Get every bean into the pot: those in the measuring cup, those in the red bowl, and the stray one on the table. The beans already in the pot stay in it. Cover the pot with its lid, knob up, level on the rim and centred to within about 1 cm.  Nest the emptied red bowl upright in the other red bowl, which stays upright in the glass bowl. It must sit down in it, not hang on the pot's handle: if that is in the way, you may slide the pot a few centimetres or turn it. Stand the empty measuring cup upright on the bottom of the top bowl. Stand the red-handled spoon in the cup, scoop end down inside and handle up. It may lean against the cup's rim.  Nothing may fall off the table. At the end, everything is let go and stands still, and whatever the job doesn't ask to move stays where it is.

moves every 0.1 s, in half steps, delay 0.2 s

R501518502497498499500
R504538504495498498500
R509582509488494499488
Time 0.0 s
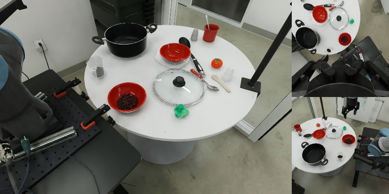C549 R460535379502600500510500400085

R512622514481492498488
R516664519477490498480
R517692521474488497480
R518712522471488496478
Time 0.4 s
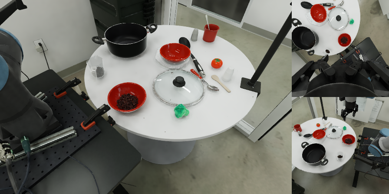C549 R462543380503600496511496401082

R518722522471486496483
R517726521467484496476
R516728519462482495479
R514730520462482495480
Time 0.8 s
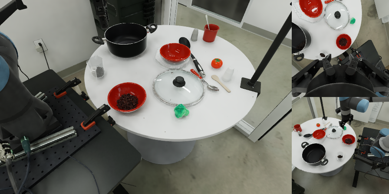C549 R465567383505599485516485403062

R513730518464484496484
R511722517470486497490
R510712515474490497495
R505678511481492498500
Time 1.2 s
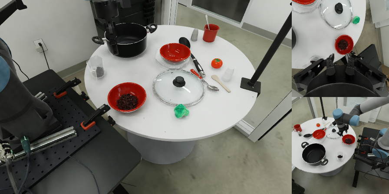C549 R468594386509595471522470407043

R502646508486494498500
R500600504491496500500
R496562502494498501500
R495534498
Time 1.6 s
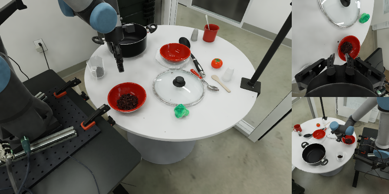C549 R470616388511592464525462411040

R495518498
R496510497
R497506499
R497504499
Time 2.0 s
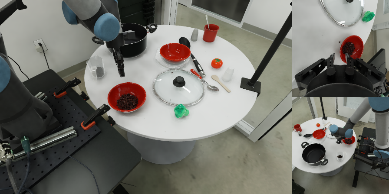C549 R470621388511592462526460412040

hold
hold
hold
hold
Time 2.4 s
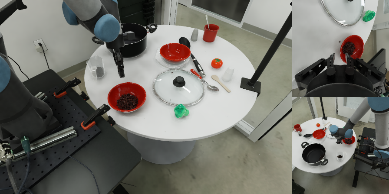C549 R469622388511592461526460412040

R502520490
R504540482
R506560472
R508574467
R509568469
R506556472
R504538480
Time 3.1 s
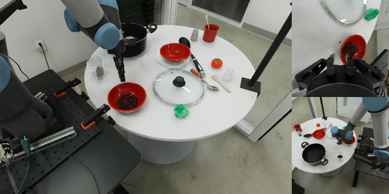C549 R470628386511592462526460412040

R502524486
R502512490
R501506493
R502504495500500500460
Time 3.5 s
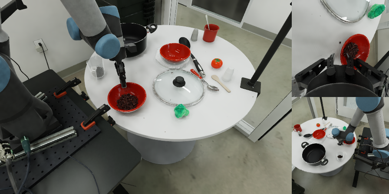C549 R470634384511592462526460412040

R500502496500500500460
R501502497500500500460
hold
R500500500500500500469
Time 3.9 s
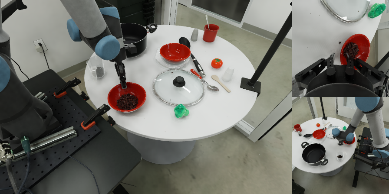C549 R470634383511592462526460412035

R500500500500500500484
R500500500500500500491
R500500500500500500491
R496492513500498500491
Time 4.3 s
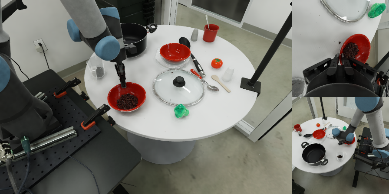C549 R471634383511592462526460412008

R494484528503494501491
R486468556504488503491
R481452583504482504491
R472434619506474504491
R465418645507468505491
R457406669509464504491
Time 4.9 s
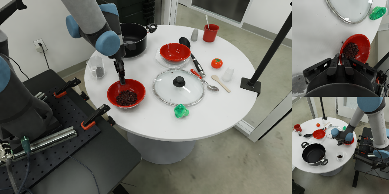C549 R469632388511592463530461413008

R449396684510462506491
R443394694510462506491
R437392699510462506491
R431396702508464507491
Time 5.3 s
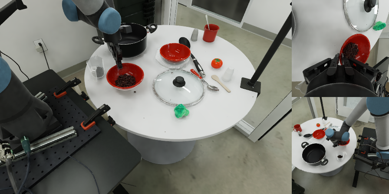C549 R465622406514593467543464417008

R428398704508464507491
R428406700508466507491
R427416693508466507491
R429432688508462507491
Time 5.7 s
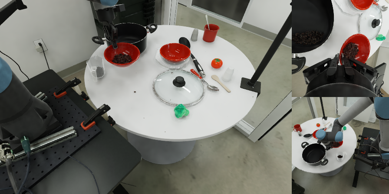C549 R458610430516595473556468423008

R429448683511458508491
R427468684511450508491
R424484688512444510491
R425498685513440512491
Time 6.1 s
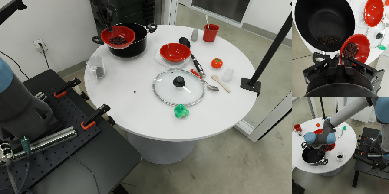C549 R450602453517596478568473432008

R425506681513438512491
R434508654512448510491
R446508628511456508491
R461506587507470505491
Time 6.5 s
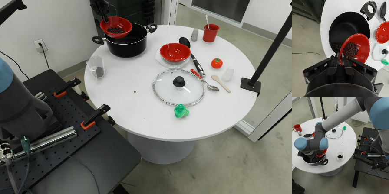C549 R442601474517598487583479448008

R474502555504482504491
R483500533504490503491
R489498519501494502491
R492498511
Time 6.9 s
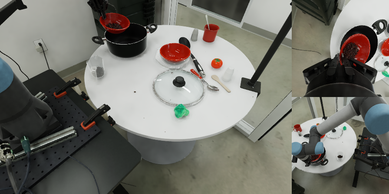C549 R437602486515599492590483460008

R493498508
R494498505
R495498503
hold
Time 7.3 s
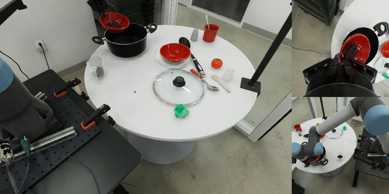C549 R436602488515599493591483462008

hold
hold
hold
hold
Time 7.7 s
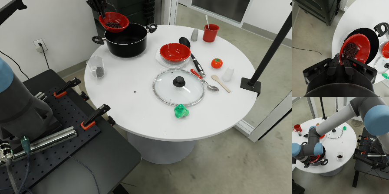C549 R436602488515599493591484462008

R505496497506502513491
R510492493513502525491
R518484491521502543491
R523478488527502558491
R533474486532500569491
R541472484535500574491
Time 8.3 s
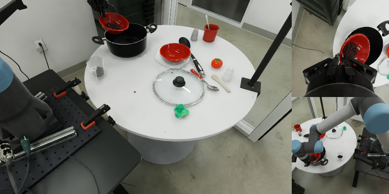C549 R436602487506600497592494461008

R551468481537500578491
R558464478538502580491
R568464475536502580491
R575464471536502580491
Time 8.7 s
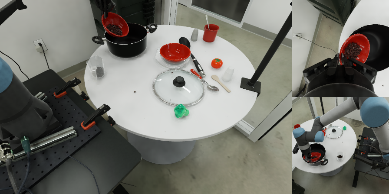C549 R440600486475596510589527463008

R582468468536502580491
R589472467536502580491
R594472464536504580491
R598472464536504580491
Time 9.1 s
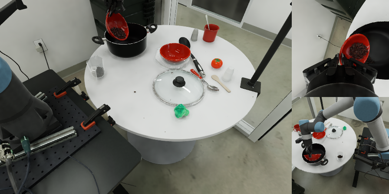C549 R448596482445580522574560469008

R602474462536504580491
R604478461536504580491
R595484466531504572491
R585488469527504563491
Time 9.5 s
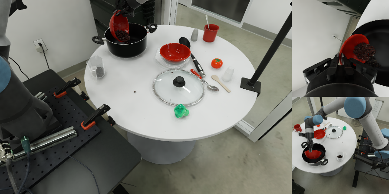C549 R458593478421553532549585479008

R563492478520504544491
R542496486513504527491
R525498492507502514491
R516500496504502507491
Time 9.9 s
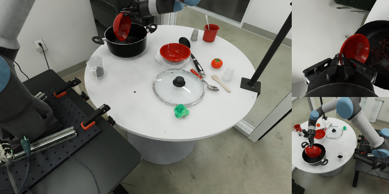C549 R468591474411527537524596489008

R510502497
R508502498
R506502499
hold
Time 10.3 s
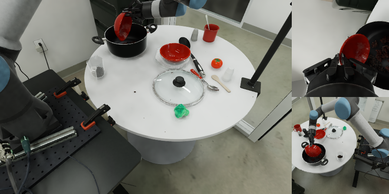C549 R470591473410522538520598491008

hold
hold
hold
hold
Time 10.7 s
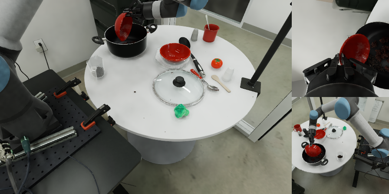C549 R470591473410521538519598491008

R492486502497500490491
R487472504494500483491
R480450505487498466491
R478430504483496453491
R502430486483490435491
R529434468485486420491
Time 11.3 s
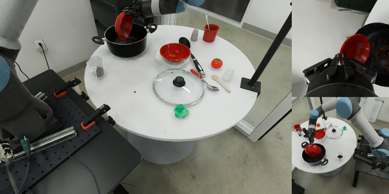C549 R470589474412528538526596489008

R570454438488476405491
R604472417492470394491
R628506398492464386491
R643536388494460380491
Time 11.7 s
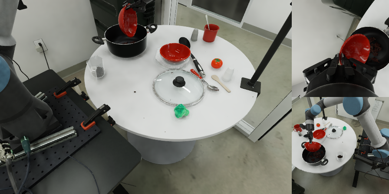C549 R473582470423556530554583485008

R649572383494458376491
R651596382493456374491
R648614385492456372491
R647622386492456372491
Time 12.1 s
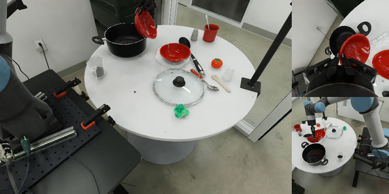C549 R488587457454587518588547496008

R632616398494458380491
R617606408494460389491
R590582426495468411491
R567566442494476429491
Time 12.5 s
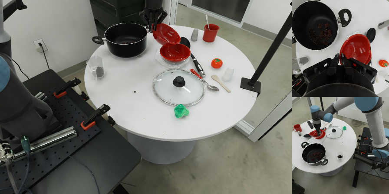C549 R507602444502599511599496513008

R540542460495484453491
R523526475497490472491
R511514486497494486491
R503508492499498494491
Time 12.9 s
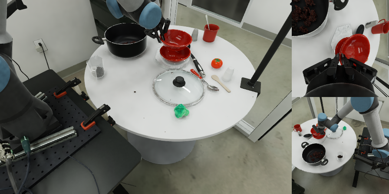C549 R516611437532594512591466524008

R502504495
R500502496
hold
hold
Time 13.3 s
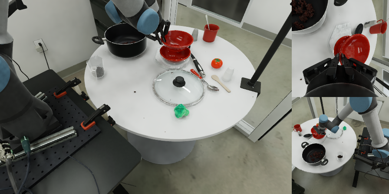C549 R517612436536592512589462525008

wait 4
R501516502
R503530501
R503552501499500498491
R504568503
R503564501
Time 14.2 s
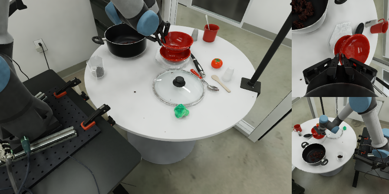C549 R517614435536593511589462526008

R501554502
R501542502
R499534503
R499522503
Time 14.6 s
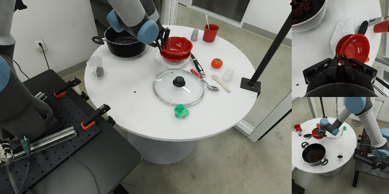C549 R518621435537592511589462525008

R499514503
R500508504
R500504504
R500502504
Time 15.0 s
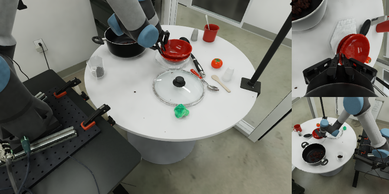C549 R518624435537592511589462525008

hold
R500498504500500500514
R499498503500500500509
R501498502500500500509
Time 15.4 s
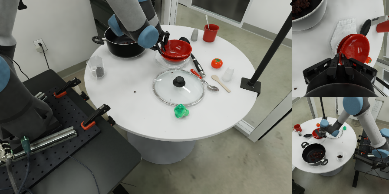C549 R518625435537592511589462526008

R500498500500500500509
R500500500500500500506
hold
hold
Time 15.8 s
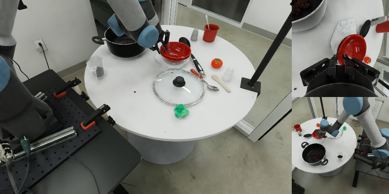C549 R518625435537592511589461526019

hold
R492480497
R484462495
R468444476500502504500
R453432461499506507500
R433446420497514517500
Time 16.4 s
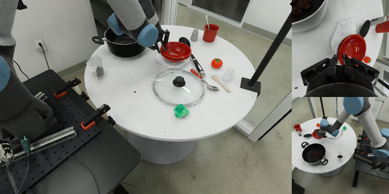C549 R517623435537592511589462526017

R415464384496520524500
R402494348497526530505
R393518326496530533505
R388538312497532535507
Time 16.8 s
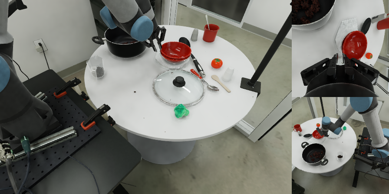C549 R510617427532594508592467522017

R385552307496534538507
R387558315496534538505
R391560322496536540500
R407552354497530535500
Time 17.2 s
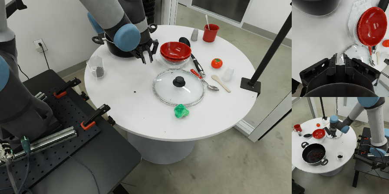C549 R497621405519598503598481510023

R424542384497526530500
R448528423499518521500
R468516454499512512500
R482508473499506507500
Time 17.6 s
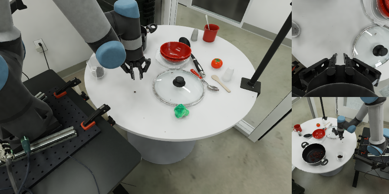C549 R485627387504600500600496498024

R491502487
R496500493
R498498496
hold
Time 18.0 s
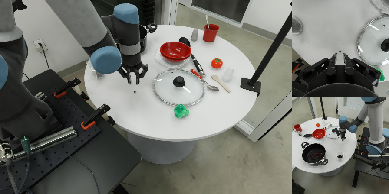C549 R483629383500600500600500495024

hold
hold
hold
hold
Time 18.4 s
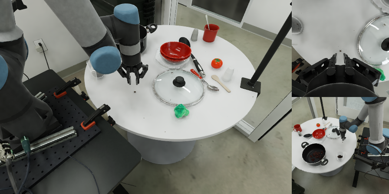C549 R482629382500600500600500494024

hold
R500516500
R500530500
R502556499
R499576498
R499578498
R499572498
R499556498
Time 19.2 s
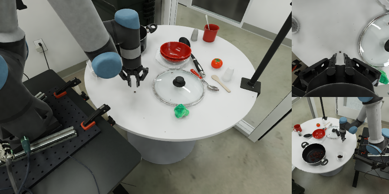C549 R483634382500600500600500494024

R499542498
R500526500
R500516500
R502510499
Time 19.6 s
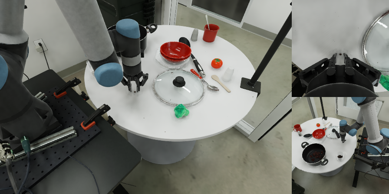C549 R482641382500600500600500494024

R503506501
R503504501
R503504501
hold
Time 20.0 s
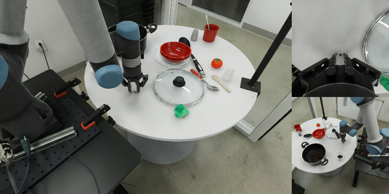C549 R482642382500600500600500494024

hold
hold
R500502500
R500504500
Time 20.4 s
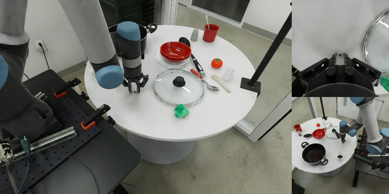C549 R483643382500600500600500494024

R498502501
R498502501
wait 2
R497500499500502500476
R499500498500502500476
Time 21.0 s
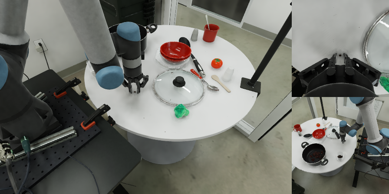C549 R483643382500600500600500494024

R497500499500502500476
hold
R497500499500500500484
R497498499500500500491
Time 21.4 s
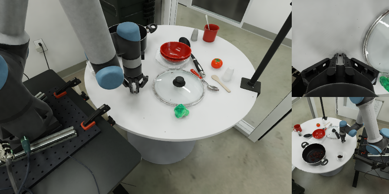C549 R483643382500600500600500493012

R497498499500500500491
R498478501500500500491
R498460501
R496430522500496500491
R493408544500494500491
R484400589500492500491
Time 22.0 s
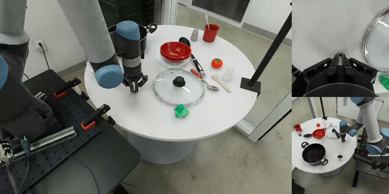C549 R482641382500600500600500493009

R474396627500490500491
R465400663500492500491
R457404687502492499491
R453408700502492499491
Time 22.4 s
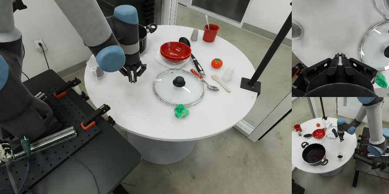C549 R481631391499600499600501496009

R447410708502492499491
R446418713502494499491
R443426716500494500491
R444452714500494500491
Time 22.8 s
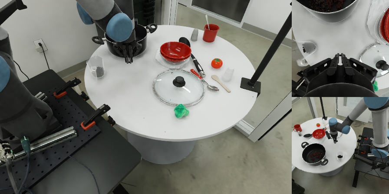C549 R476620414500600500600500499009

R443478708500492500491
R446522699500492500491
R447560694500492500491
R450594677500492500491
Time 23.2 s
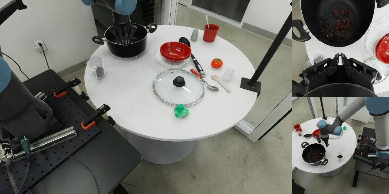C549 R469614439500600500600500502009

R454616664500492500491
R463610631500494500491
R470598605
R479568571
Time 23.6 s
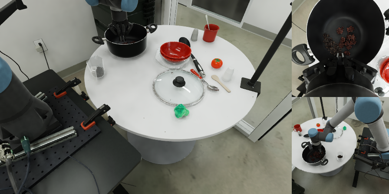C549 R464623461500600500600500505009

R488542542
R494522523
R497510513
R499504507500500500515
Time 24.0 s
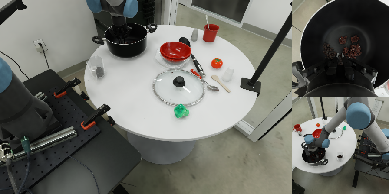C549 R461633470500600500600500506009

R498502505500500500515
R500500504500500500515
R499500503500500500515
R500500500500500500512
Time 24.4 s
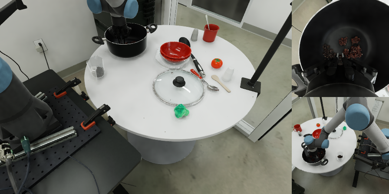C549 R461634472500600500600500506010

hold
hold
hold
R499484498
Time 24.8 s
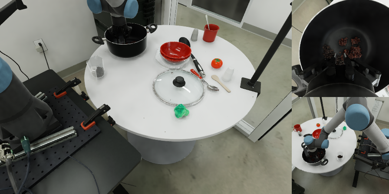C549 R461634472500600500600500506024

R499466498
R495440480
R489418465503498501500
R478398428506498499507
R468386395509500500507
R461390368511500499512
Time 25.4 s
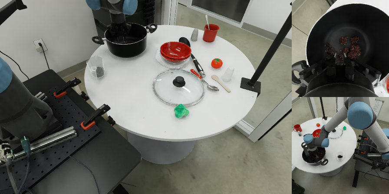C549 R460628470499600500600501506024

R456400350512500501512
R451422330513500500516
R448442316516500501512
R444466307521500501519
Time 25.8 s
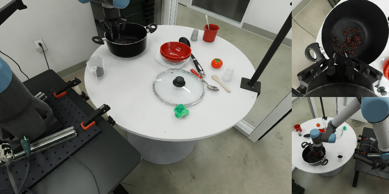C549 R455616456499600503600501507032

R438482301525500501517
R433500299524500499516
R430510298522500500512
R431518309518502500508
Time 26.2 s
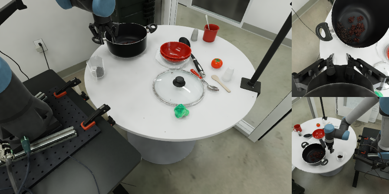C549 R448611433498599511600501507046

R431522318513502500500
R441520351509502500500
R453516378506500499500
R469510420
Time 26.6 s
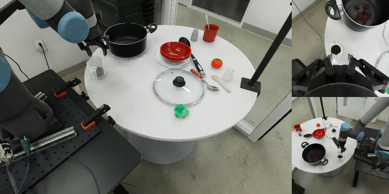C549 R440613409498598518600501507056

R480506452
R492502475
R496500488
R500498496
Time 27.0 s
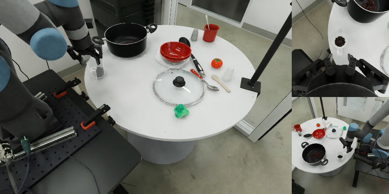C549 R435615398498598520600501507056

hold
hold
hold
hold
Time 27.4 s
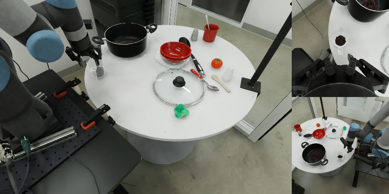C549 R435615397498598520600500507056

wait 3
R499514503
R500528504
R498554510
R497574513
R496574513
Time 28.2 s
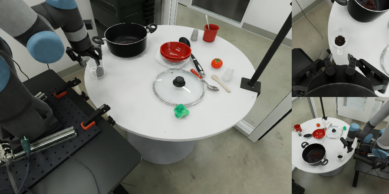C549 R435616397499598521600500507056

R495568512
R496552509
R496542504
R496528504
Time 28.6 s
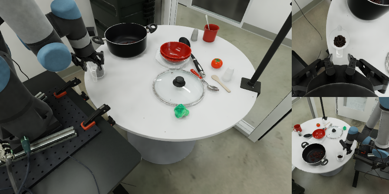C549 R435624399499598521600500507056

R496518502
R498510501
R498506501
R498504501500502500460
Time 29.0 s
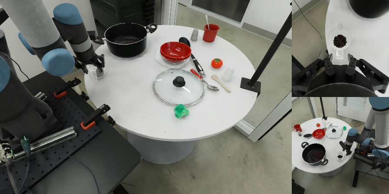C549 R435627399499598521600500507056

R498502501500502500460
R498502501500502500460
hold
R499502498500500500460
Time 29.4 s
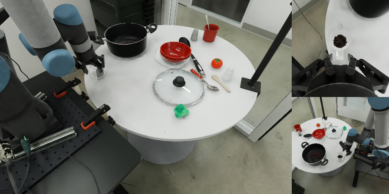C549 R435628400499598521600500506051

R499500498500500500468
R499500498500500500477
R499500498500500500476
R501488506497508504476
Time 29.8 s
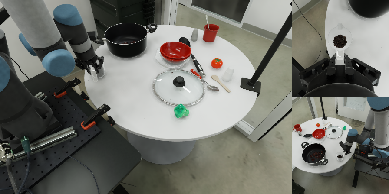C549 R435628400499598521600500506023

R505476515496516506490
R511444535492536511490
R516416555490552516490
R521378581487574522490
R522348603482592527490
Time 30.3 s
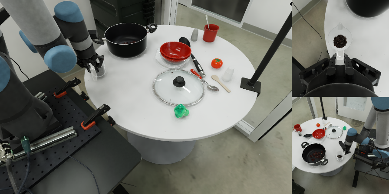C549 R435625401498598519600503499023

R522334625479604530490
R520326642477614534490
R521346657477616534490
R520368669477616534490
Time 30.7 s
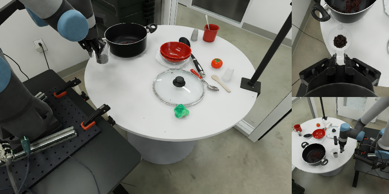C549 R438611413493599514592512464023

R521404680477616534490
R522434688477614534490
R525470693478616536490
R526498695478618536490
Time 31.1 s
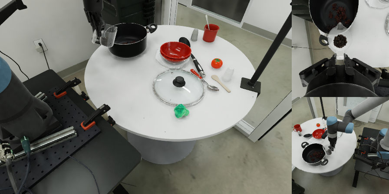C549 R441595432484598510562518424023

R529528696476620537490
R529552696476622537490
R528566685478616536490
R527572674479610533490
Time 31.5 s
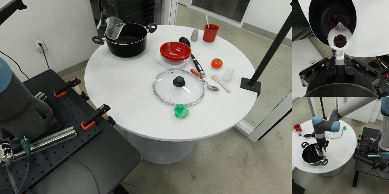C549 R445593455475596511516515402023

R522564643483590529490
R518552616485572523490
R512534577490548516490
R506520548494528510490
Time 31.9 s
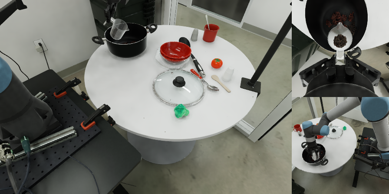C549 R448602476468593516469505405023

R503508528498514505490
R501502515499506503490
R500500509
R501498506
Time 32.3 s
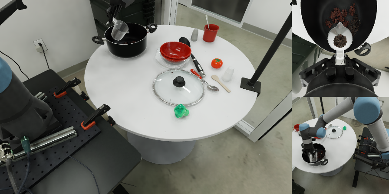C549 R449605483465592517455500411023

R500498504
hold
hold
hold
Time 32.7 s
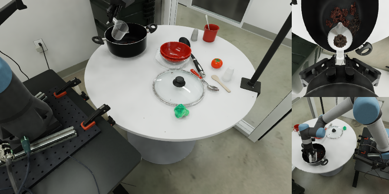C549 R449605484465592518454500411023

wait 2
R504490496505500511490
R508480494511500521490
R517468489520500539490
R526456485529502553490
R535450480534502563490
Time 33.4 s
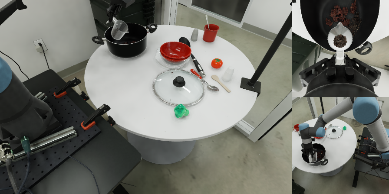C549 R449604484461590519454499411023

R543448479537502569490
R548454476539502572490
R555458475539502574490
R561464474539504574490
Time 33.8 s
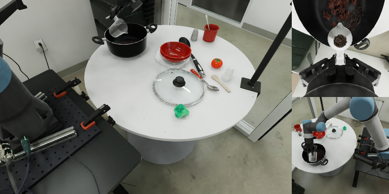C549 R452599482441575529455499411023

R564468472539504574490
R568472470539504574490
R570474470539504574490
R572480469539504574490
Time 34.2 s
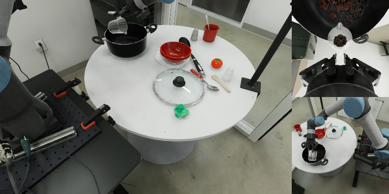C549 R457595479421547539455499410023

R573484468539504574490
R573492468539506574490
R574496465540506576490
R569500468538504571490
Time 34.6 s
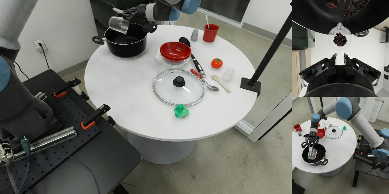C549 R465593475411515544456499410023

R565502470535504565490
R551502477524504548490
R535502485516504532490
R522502491509504518490
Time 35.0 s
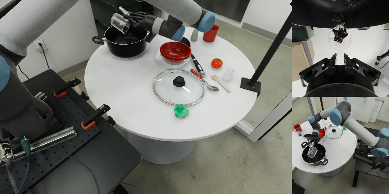C549 R472593471412483544455500411023

R513502494504502509490
R509500496
R506500495
R504500496
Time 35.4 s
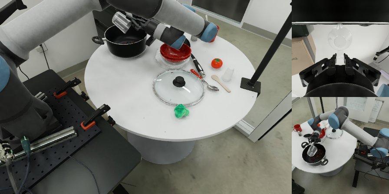C549 R475593470415472544454500411023

R503500496
hold
hold
hold
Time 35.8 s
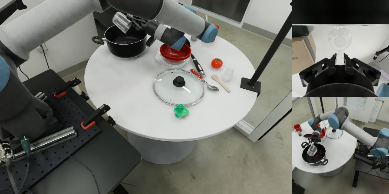C549 R476593470415471544454500411023

hold
hold
hold
hold
hold
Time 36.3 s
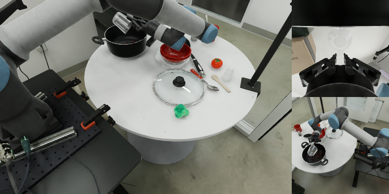C549 R476593470415471544454500411023

hold
R496482504496500491490
R492466506491500482490
R488432508482500464490
R488404508476498447490
R511398495475496432490
R534398483475492419490
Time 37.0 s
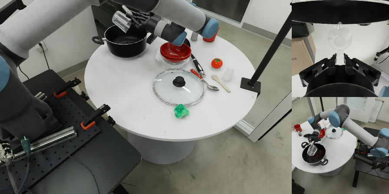C549 R475590470413479545454500411023

R562430467473486402490
R580460453472482386490
R607508433470480374490
R631546417468478364490
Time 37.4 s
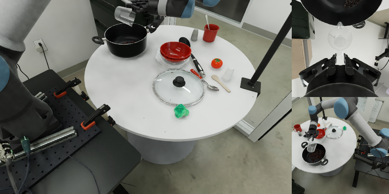C549 R477578469410512541459505409023

R643576406468478360490
R651594400469478357490
R646602402469476357490
R637604407468476355490
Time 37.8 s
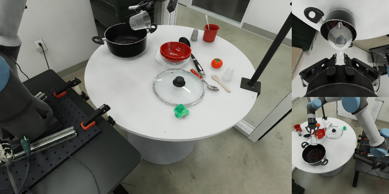C549 R490583459427562527474512404023

R621600415469476361490
R608594421470476365490
R587574436475480387490
R566558449478484408490
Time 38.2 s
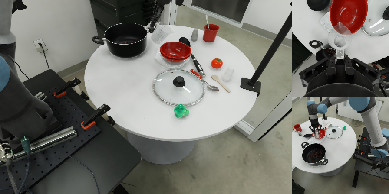C549 R506596448473596511492509401023

R541536466487490439490
R523520479492494462490
R511510490495496480490
R504506496497498490490
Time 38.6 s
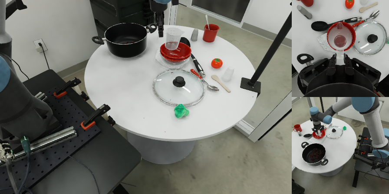C549 R515604441513599502501502400023

R502504499
R500504500
R498504501
R498504501
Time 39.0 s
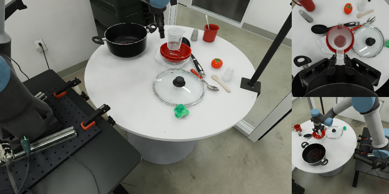C549 R517605440520598501502500400023

R498504501
R500504500
hold
hold
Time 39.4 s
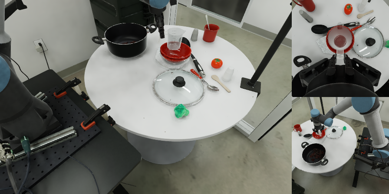C549 R516605440520598500502500400023

hold
hold
hold
hold
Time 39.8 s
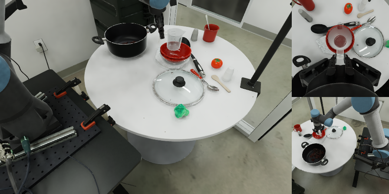C549 R516605440520598500502500400023

R500516500
R497536499
R499562498
R499584498501500502490
R499580498
R501570497
R501556497
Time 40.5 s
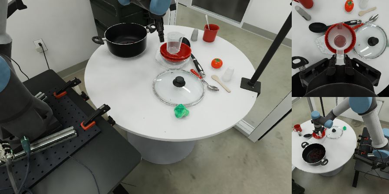C549 R516611440520598500502500400023

R501544497
R501530497
R500520496
R500512496
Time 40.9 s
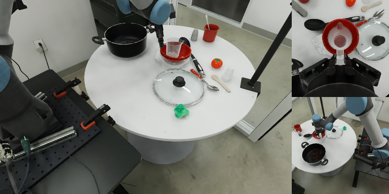C549 R516618440519598501503500400023

R500508496
R498506496
R498506496
R498504496500500500520
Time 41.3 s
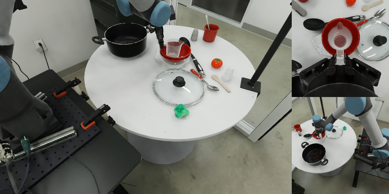C549 R517620440519598501503500400023

R498504496500500500520
R498504496500500500520
R498504496498500501520
R498504496498500501519
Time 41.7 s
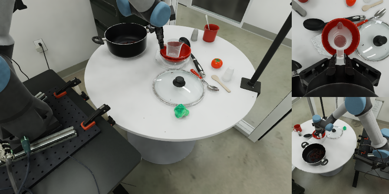C549 R517620440520598501503501400024

hold
hold
hold
hold
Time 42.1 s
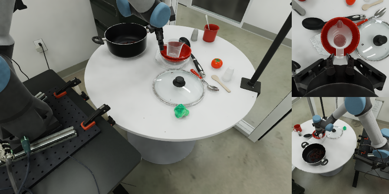C549 R516621440519598501503500400043

hold
R496478502
R492458502
R495438489500492500500
R497422477499484503500
R515430441498460505508
R531442406496442509508
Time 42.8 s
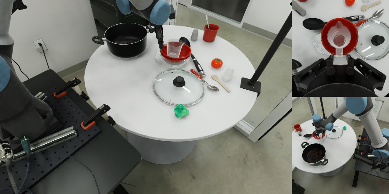C549 R516617439519598500503499400043

R552466367493416513515
R565488335490398516515
R573510316491390518517
R576526303489386519513
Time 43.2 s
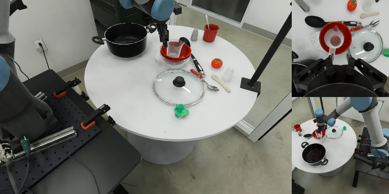C549 R519611429515599501525498403049

R571534310491392518511
R565538322493398517508
R551532356494416514505
R539528386495432512500
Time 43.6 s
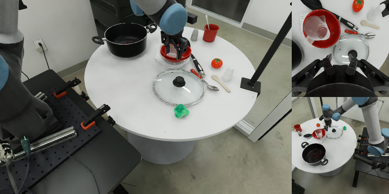C549 R528614406506600501566497425063

R523520426497456508500
R513514455498474505500
R508506476499486503500
R504504489501494502500
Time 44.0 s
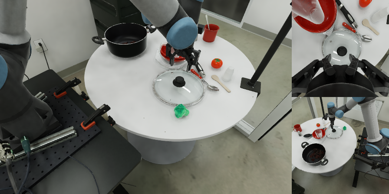C549 R533617391501600500586499448066

R503500496
hold
hold
hold
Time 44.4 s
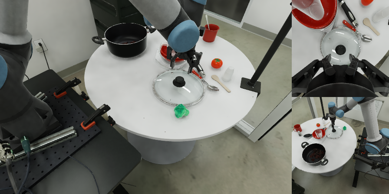C549 R534618389500600500588500452066

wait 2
R501514502
R502530499
R502554499
R502574499
R500574500
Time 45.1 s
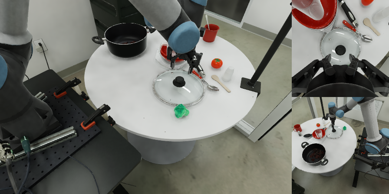C549 R534619389499600500588501452066

R500568500
R497554499
R497542499
R497528499
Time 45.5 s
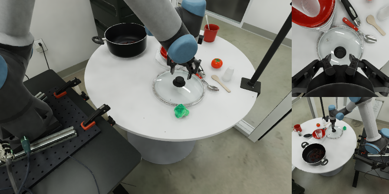C549 R535627389500600500588501452066

R497518499
R497512499
R497506499
R497504499500500500460
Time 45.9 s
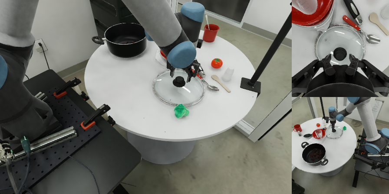C549 R535631389500600500588501452066

R497502499500500500460
R497500499500500500460
hold
R500498500500500500460
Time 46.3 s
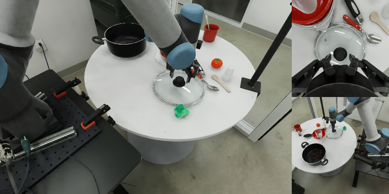C549 R535632389500600500588501452062

R500498500499500498460
R500498500500500500461
R500498500500500500461
R504488498490500498461
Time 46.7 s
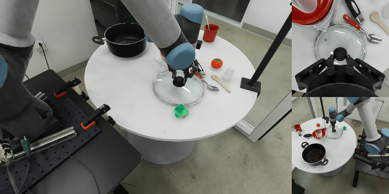C549 R534632389500600500588501452039

R505478497483500497490
R507468496475500495490
R510456497470500493490
R513448489467500492490
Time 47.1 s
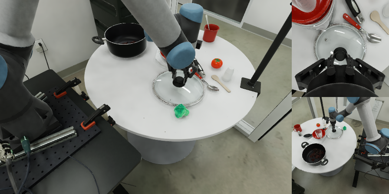C549 R534632389500600497588499452039

R516442483468500494490
R517430458475500495490
R518420437481500498490
R512392440494498496490
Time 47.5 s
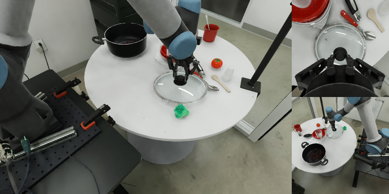C549 R535628387501599484587491452039

R510368448503498496490
R493358486508502494490
R476356519512506492490
R446372572512514492490
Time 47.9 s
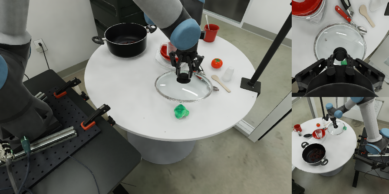C549 R536617380502598480587488453039

R420390614511522495490
R401414646509528496490
R388432666508534498490
R384450674508538498490
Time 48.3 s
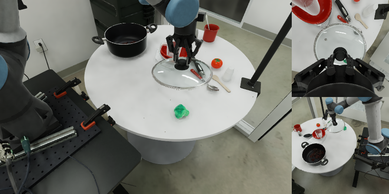C549 R531602386504599484584488448039

R382462675506540499490
R378472680506544499490
R375478683506546499490
R370486688506548499490
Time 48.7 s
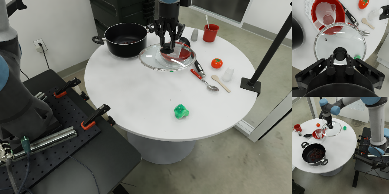C549 R517597406501599486575490435039

R368492691506550499490
R364498693506552499490
R363502696506552499490
R363504696506548499490
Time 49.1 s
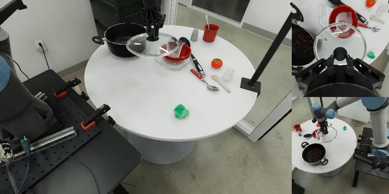C549 R502595428499599489561491421039

R361506697507546501490
R367508690507540501490
R371508681505536502490
R391508653504528500490
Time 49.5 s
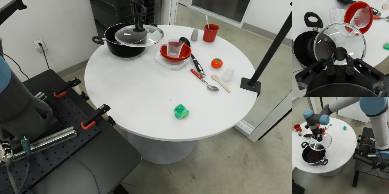C549 R486597451497600491543493410039

R411506625503522501490
R440502586502514499490
R462498555502508499490
R478496531
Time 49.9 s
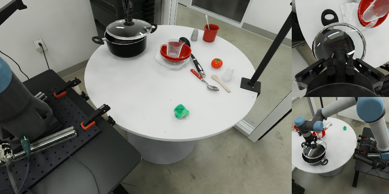C549 R473598469496600493531495405039

R488496517
R492494511
R496494509
R497494508
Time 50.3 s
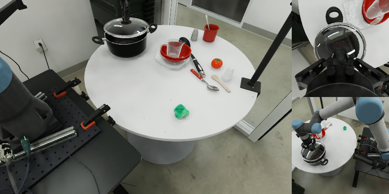C549 R469598474496600494528495404039

R498496505
hold
hold
hold
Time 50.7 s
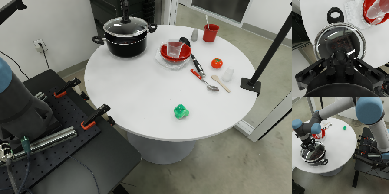C549 R469598475496600494528496404039

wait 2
R496510493
R492520488
R491530487
R491538487
R495538489
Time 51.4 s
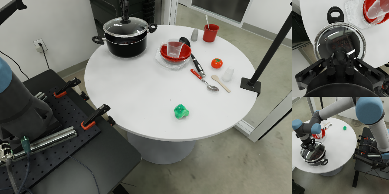C549 R469599475496600494528496404039

R496536493
R497530495
R499526498
R500518500
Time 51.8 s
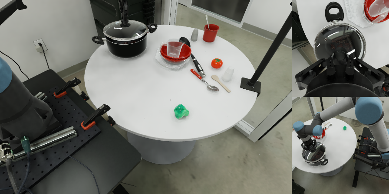C549 R468603473496600494528496404039

R503514501
R504512503
R504510504504500498490
R505508506
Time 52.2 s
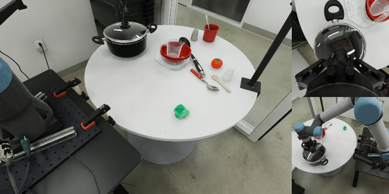C549 R468605473496600494528496404039

R505508506507500496490
R504508504506500495490
R503508501508500494490
R502508499506500495490
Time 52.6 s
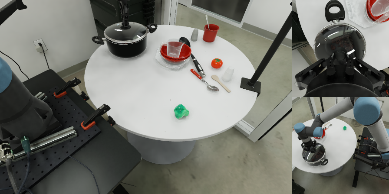C549 R468606474497600496528497404039

R501504497506500495490
R501500497506500495490
hold
hold
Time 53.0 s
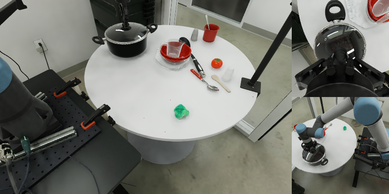C549 R468607474499600498528499404039

R502496499
R502496499502502499520
R500496500500502500520
R500496500500502500520
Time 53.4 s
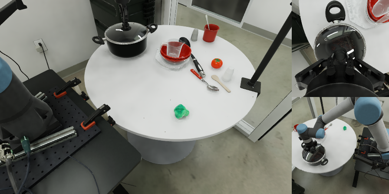C549 R468607474500600500528500404039

R500498500500502500520
R500498500500500500520
R500500500498500501506
hold
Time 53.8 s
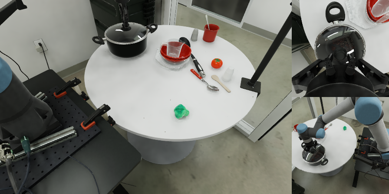C549 R468607474500600500527500404055

hold
hold
R500504500
R500506500
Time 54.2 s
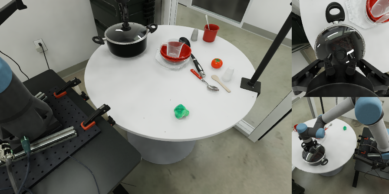C549 R468606474500600500527500404058

R500506500
R500506500
hold
hold
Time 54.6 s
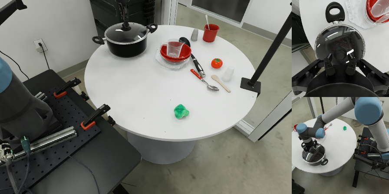C549 R468607474500600500527500404058

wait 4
R500480500
R500460500
R511444490501506497500
R523432484500512496500
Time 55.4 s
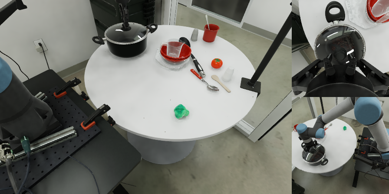C549 R468607474500600499527499404058

R559436457497532490494
R592444434495548485494
R629460409492566479489
R654474387490578476489
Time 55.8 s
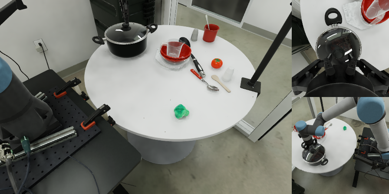C549 R471601472502600499522499403058

R670490375490580476488
R679502366490580476491
R681516362491574478490
R682526359491570478492
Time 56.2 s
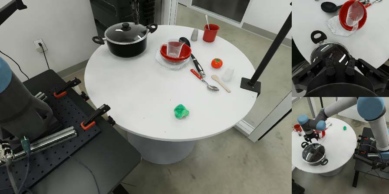C549 R488598460510599493493494400048

R680540359491570478491
R680550359491572478492
R674560361491574478490
R670566366491574478492
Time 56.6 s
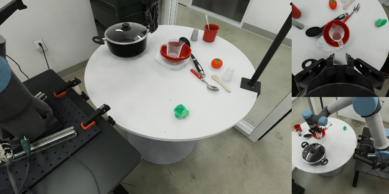C549 R510600444516598486463493407041

R665574370490572480493
R661580375490568480495
R660588377491562482500
R660596377494558483500
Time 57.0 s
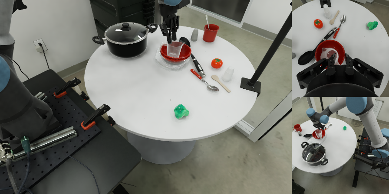C549 R530608429519595477437494423032

R656598382494552483500
R649598387495548485500
R625582406494538487500
R602568422496530491500
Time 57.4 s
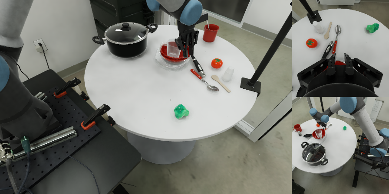C549 R549619415519593469419497441030

R567546446497520495500
R543528465498512496500
R523516479499508498500
R513508489
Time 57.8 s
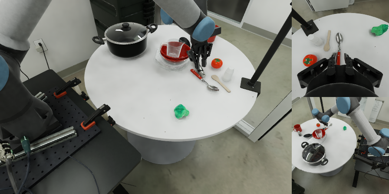C549 R562628405519592465412499452030

R507504492
R504502494
R502500495
hold
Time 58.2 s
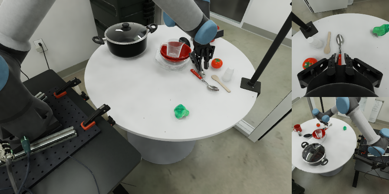C549 R564629404519591464411500454030

hold
hold
hold
hold
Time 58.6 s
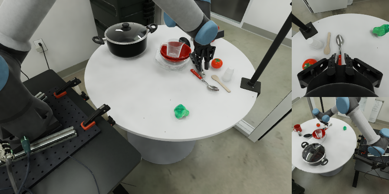C549 R564629403518591464411500455030

R504516496500502500500
R510534488500506500500
R513552480500506500500
R515566477500506500500
R515564477
R513558478
R512546483
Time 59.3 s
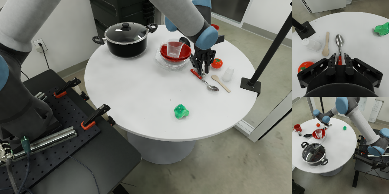C549 R565634401517591463410499457030

R509536487
R504524491
R504514496
R504508498
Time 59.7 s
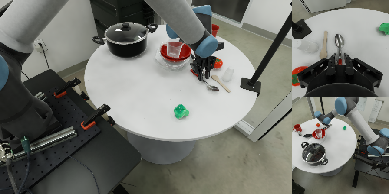C549 R567640399517591463410499457030

R502504499
hold
hold
R500502500502500499470
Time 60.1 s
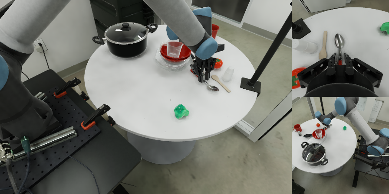C549 R567642398517591463409499457030

R500502500502500499470
R500502500502502499470
hold
R498500501500500500479
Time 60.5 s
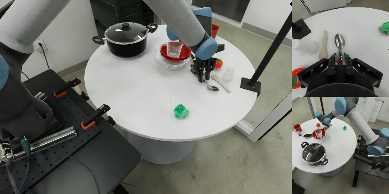C549 R567642398517591463410500457026

R497500499500500500488
R497500499498500501488
R495486503506500504488
R494470505513502507490
R485436519529504513490
R479402529542504517490
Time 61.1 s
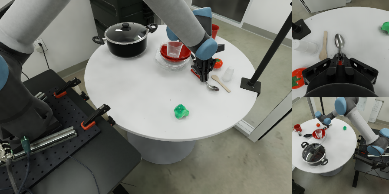C549 R567641398517592464409500458012

R458370550555506520490
R440348568564506524490
R420336591574508528490
R405330610582508530490
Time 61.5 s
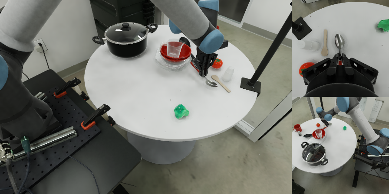C549 R564633402510597478408501460012

R395334631590510533490
R389336645598510536490
R390346651601512537490
R393352652601512537490
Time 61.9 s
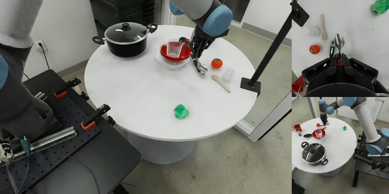C549 R554614414497599511407502463012

R405370637590510533490
R418384622582508530490
R433406598566506525490
R446422581555506520490
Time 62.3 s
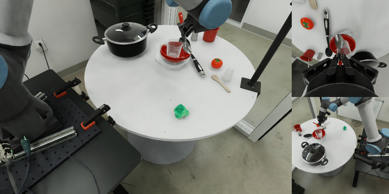C549 R541598432484585551405501469012

R464444554538504512490
R479462533523502506490
R489474519513502503490
R496484509
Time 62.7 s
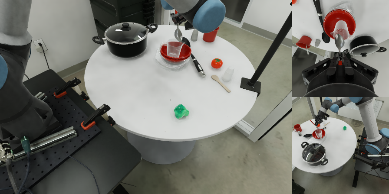C549 R534590443479568570404500471012

R497488504
R499490503
R500490500
R500492500
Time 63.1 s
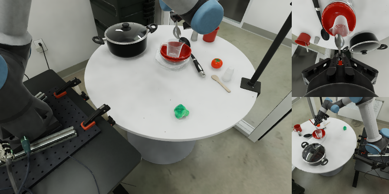C549 R533588444478565572404500472012

R500496500
hold
hold
hold
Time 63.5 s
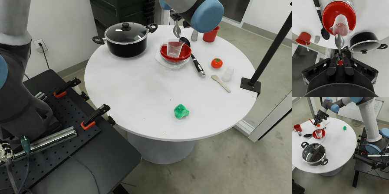C549 R533587444479565573404500472012

hold
R500520500
R497536499496500502490
R497564499494500501490
R496586500491500500490
R494604501487500500490
R492614502487500500490
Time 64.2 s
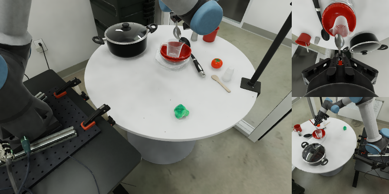C549 R533590444479566572404500472012

R491614504481500498490
R490612507479500497490
R490594507479500497490
R490574507480500496490
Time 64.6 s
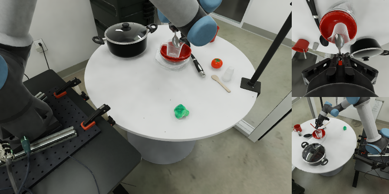C549 R532602444480570568404499472012

R493556508485500496490
R495544507487500497490
R496530506492500497490
R498522505
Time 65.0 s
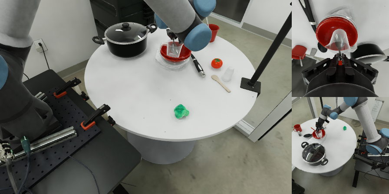C549 R531611444481576562404498473012

R499514503
R499510503
R499508503
R499506503
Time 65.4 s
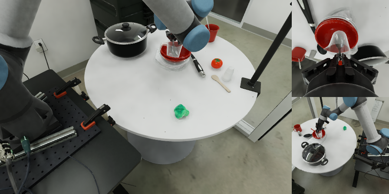C549 R531613445481578560404498473012

R499506503500500500527
R499504503500500500527
R501502502500500500527
R501500502500500500527
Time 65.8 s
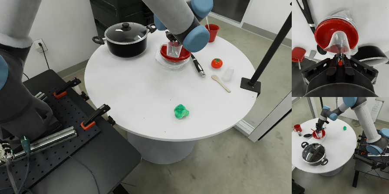C549 R531614445481578560404498473012

R500500500500500500524
R500498500500500500509
hold
hold
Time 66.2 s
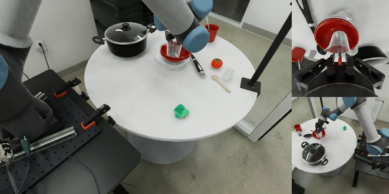C549 R531614445481578560404498473039

hold
R504486489
R507472479
R512438461500500500512
R519406444500500500512
R520378436500500500535
R521358434500500500535
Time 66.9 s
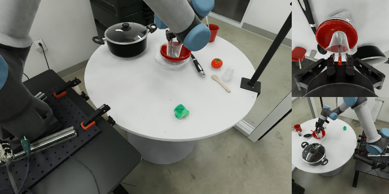C549 R532611443481578560404498473040

R517370445500500500539
R515386454500500500533
R511420468500500500525
R508448480501500497511
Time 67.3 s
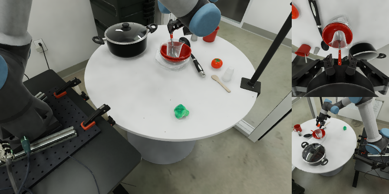C549 R534597436481578560404497472067

R505468488501502497505
R505482493
R504488494
R504492494
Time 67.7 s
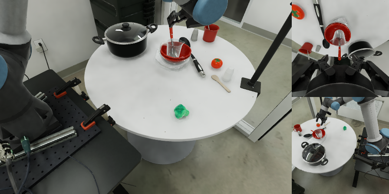C549 R534590434481578560404498472085

R502494495
R503496496
hold
hold
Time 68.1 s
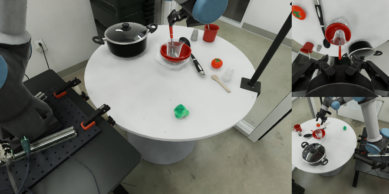C549 R535589433482578560404498473085

hold
hold
hold
hold
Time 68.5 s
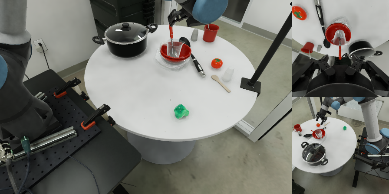C549 R535588433482578560404499473085

hold
hold
hold
hold
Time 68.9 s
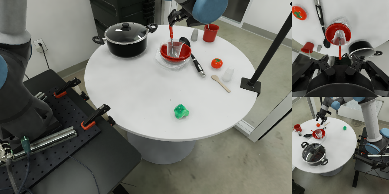C549 R535588433482578560404499473085

hold
hold
hold
hold
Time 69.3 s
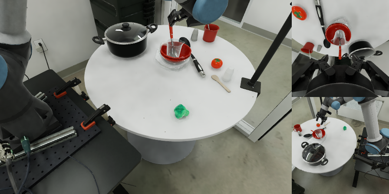C549 R535588433482578560404499473085

hold
hold
hold
hold
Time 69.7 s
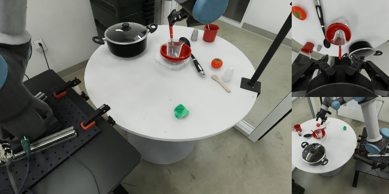C549 R535588433482578560404499473085

done
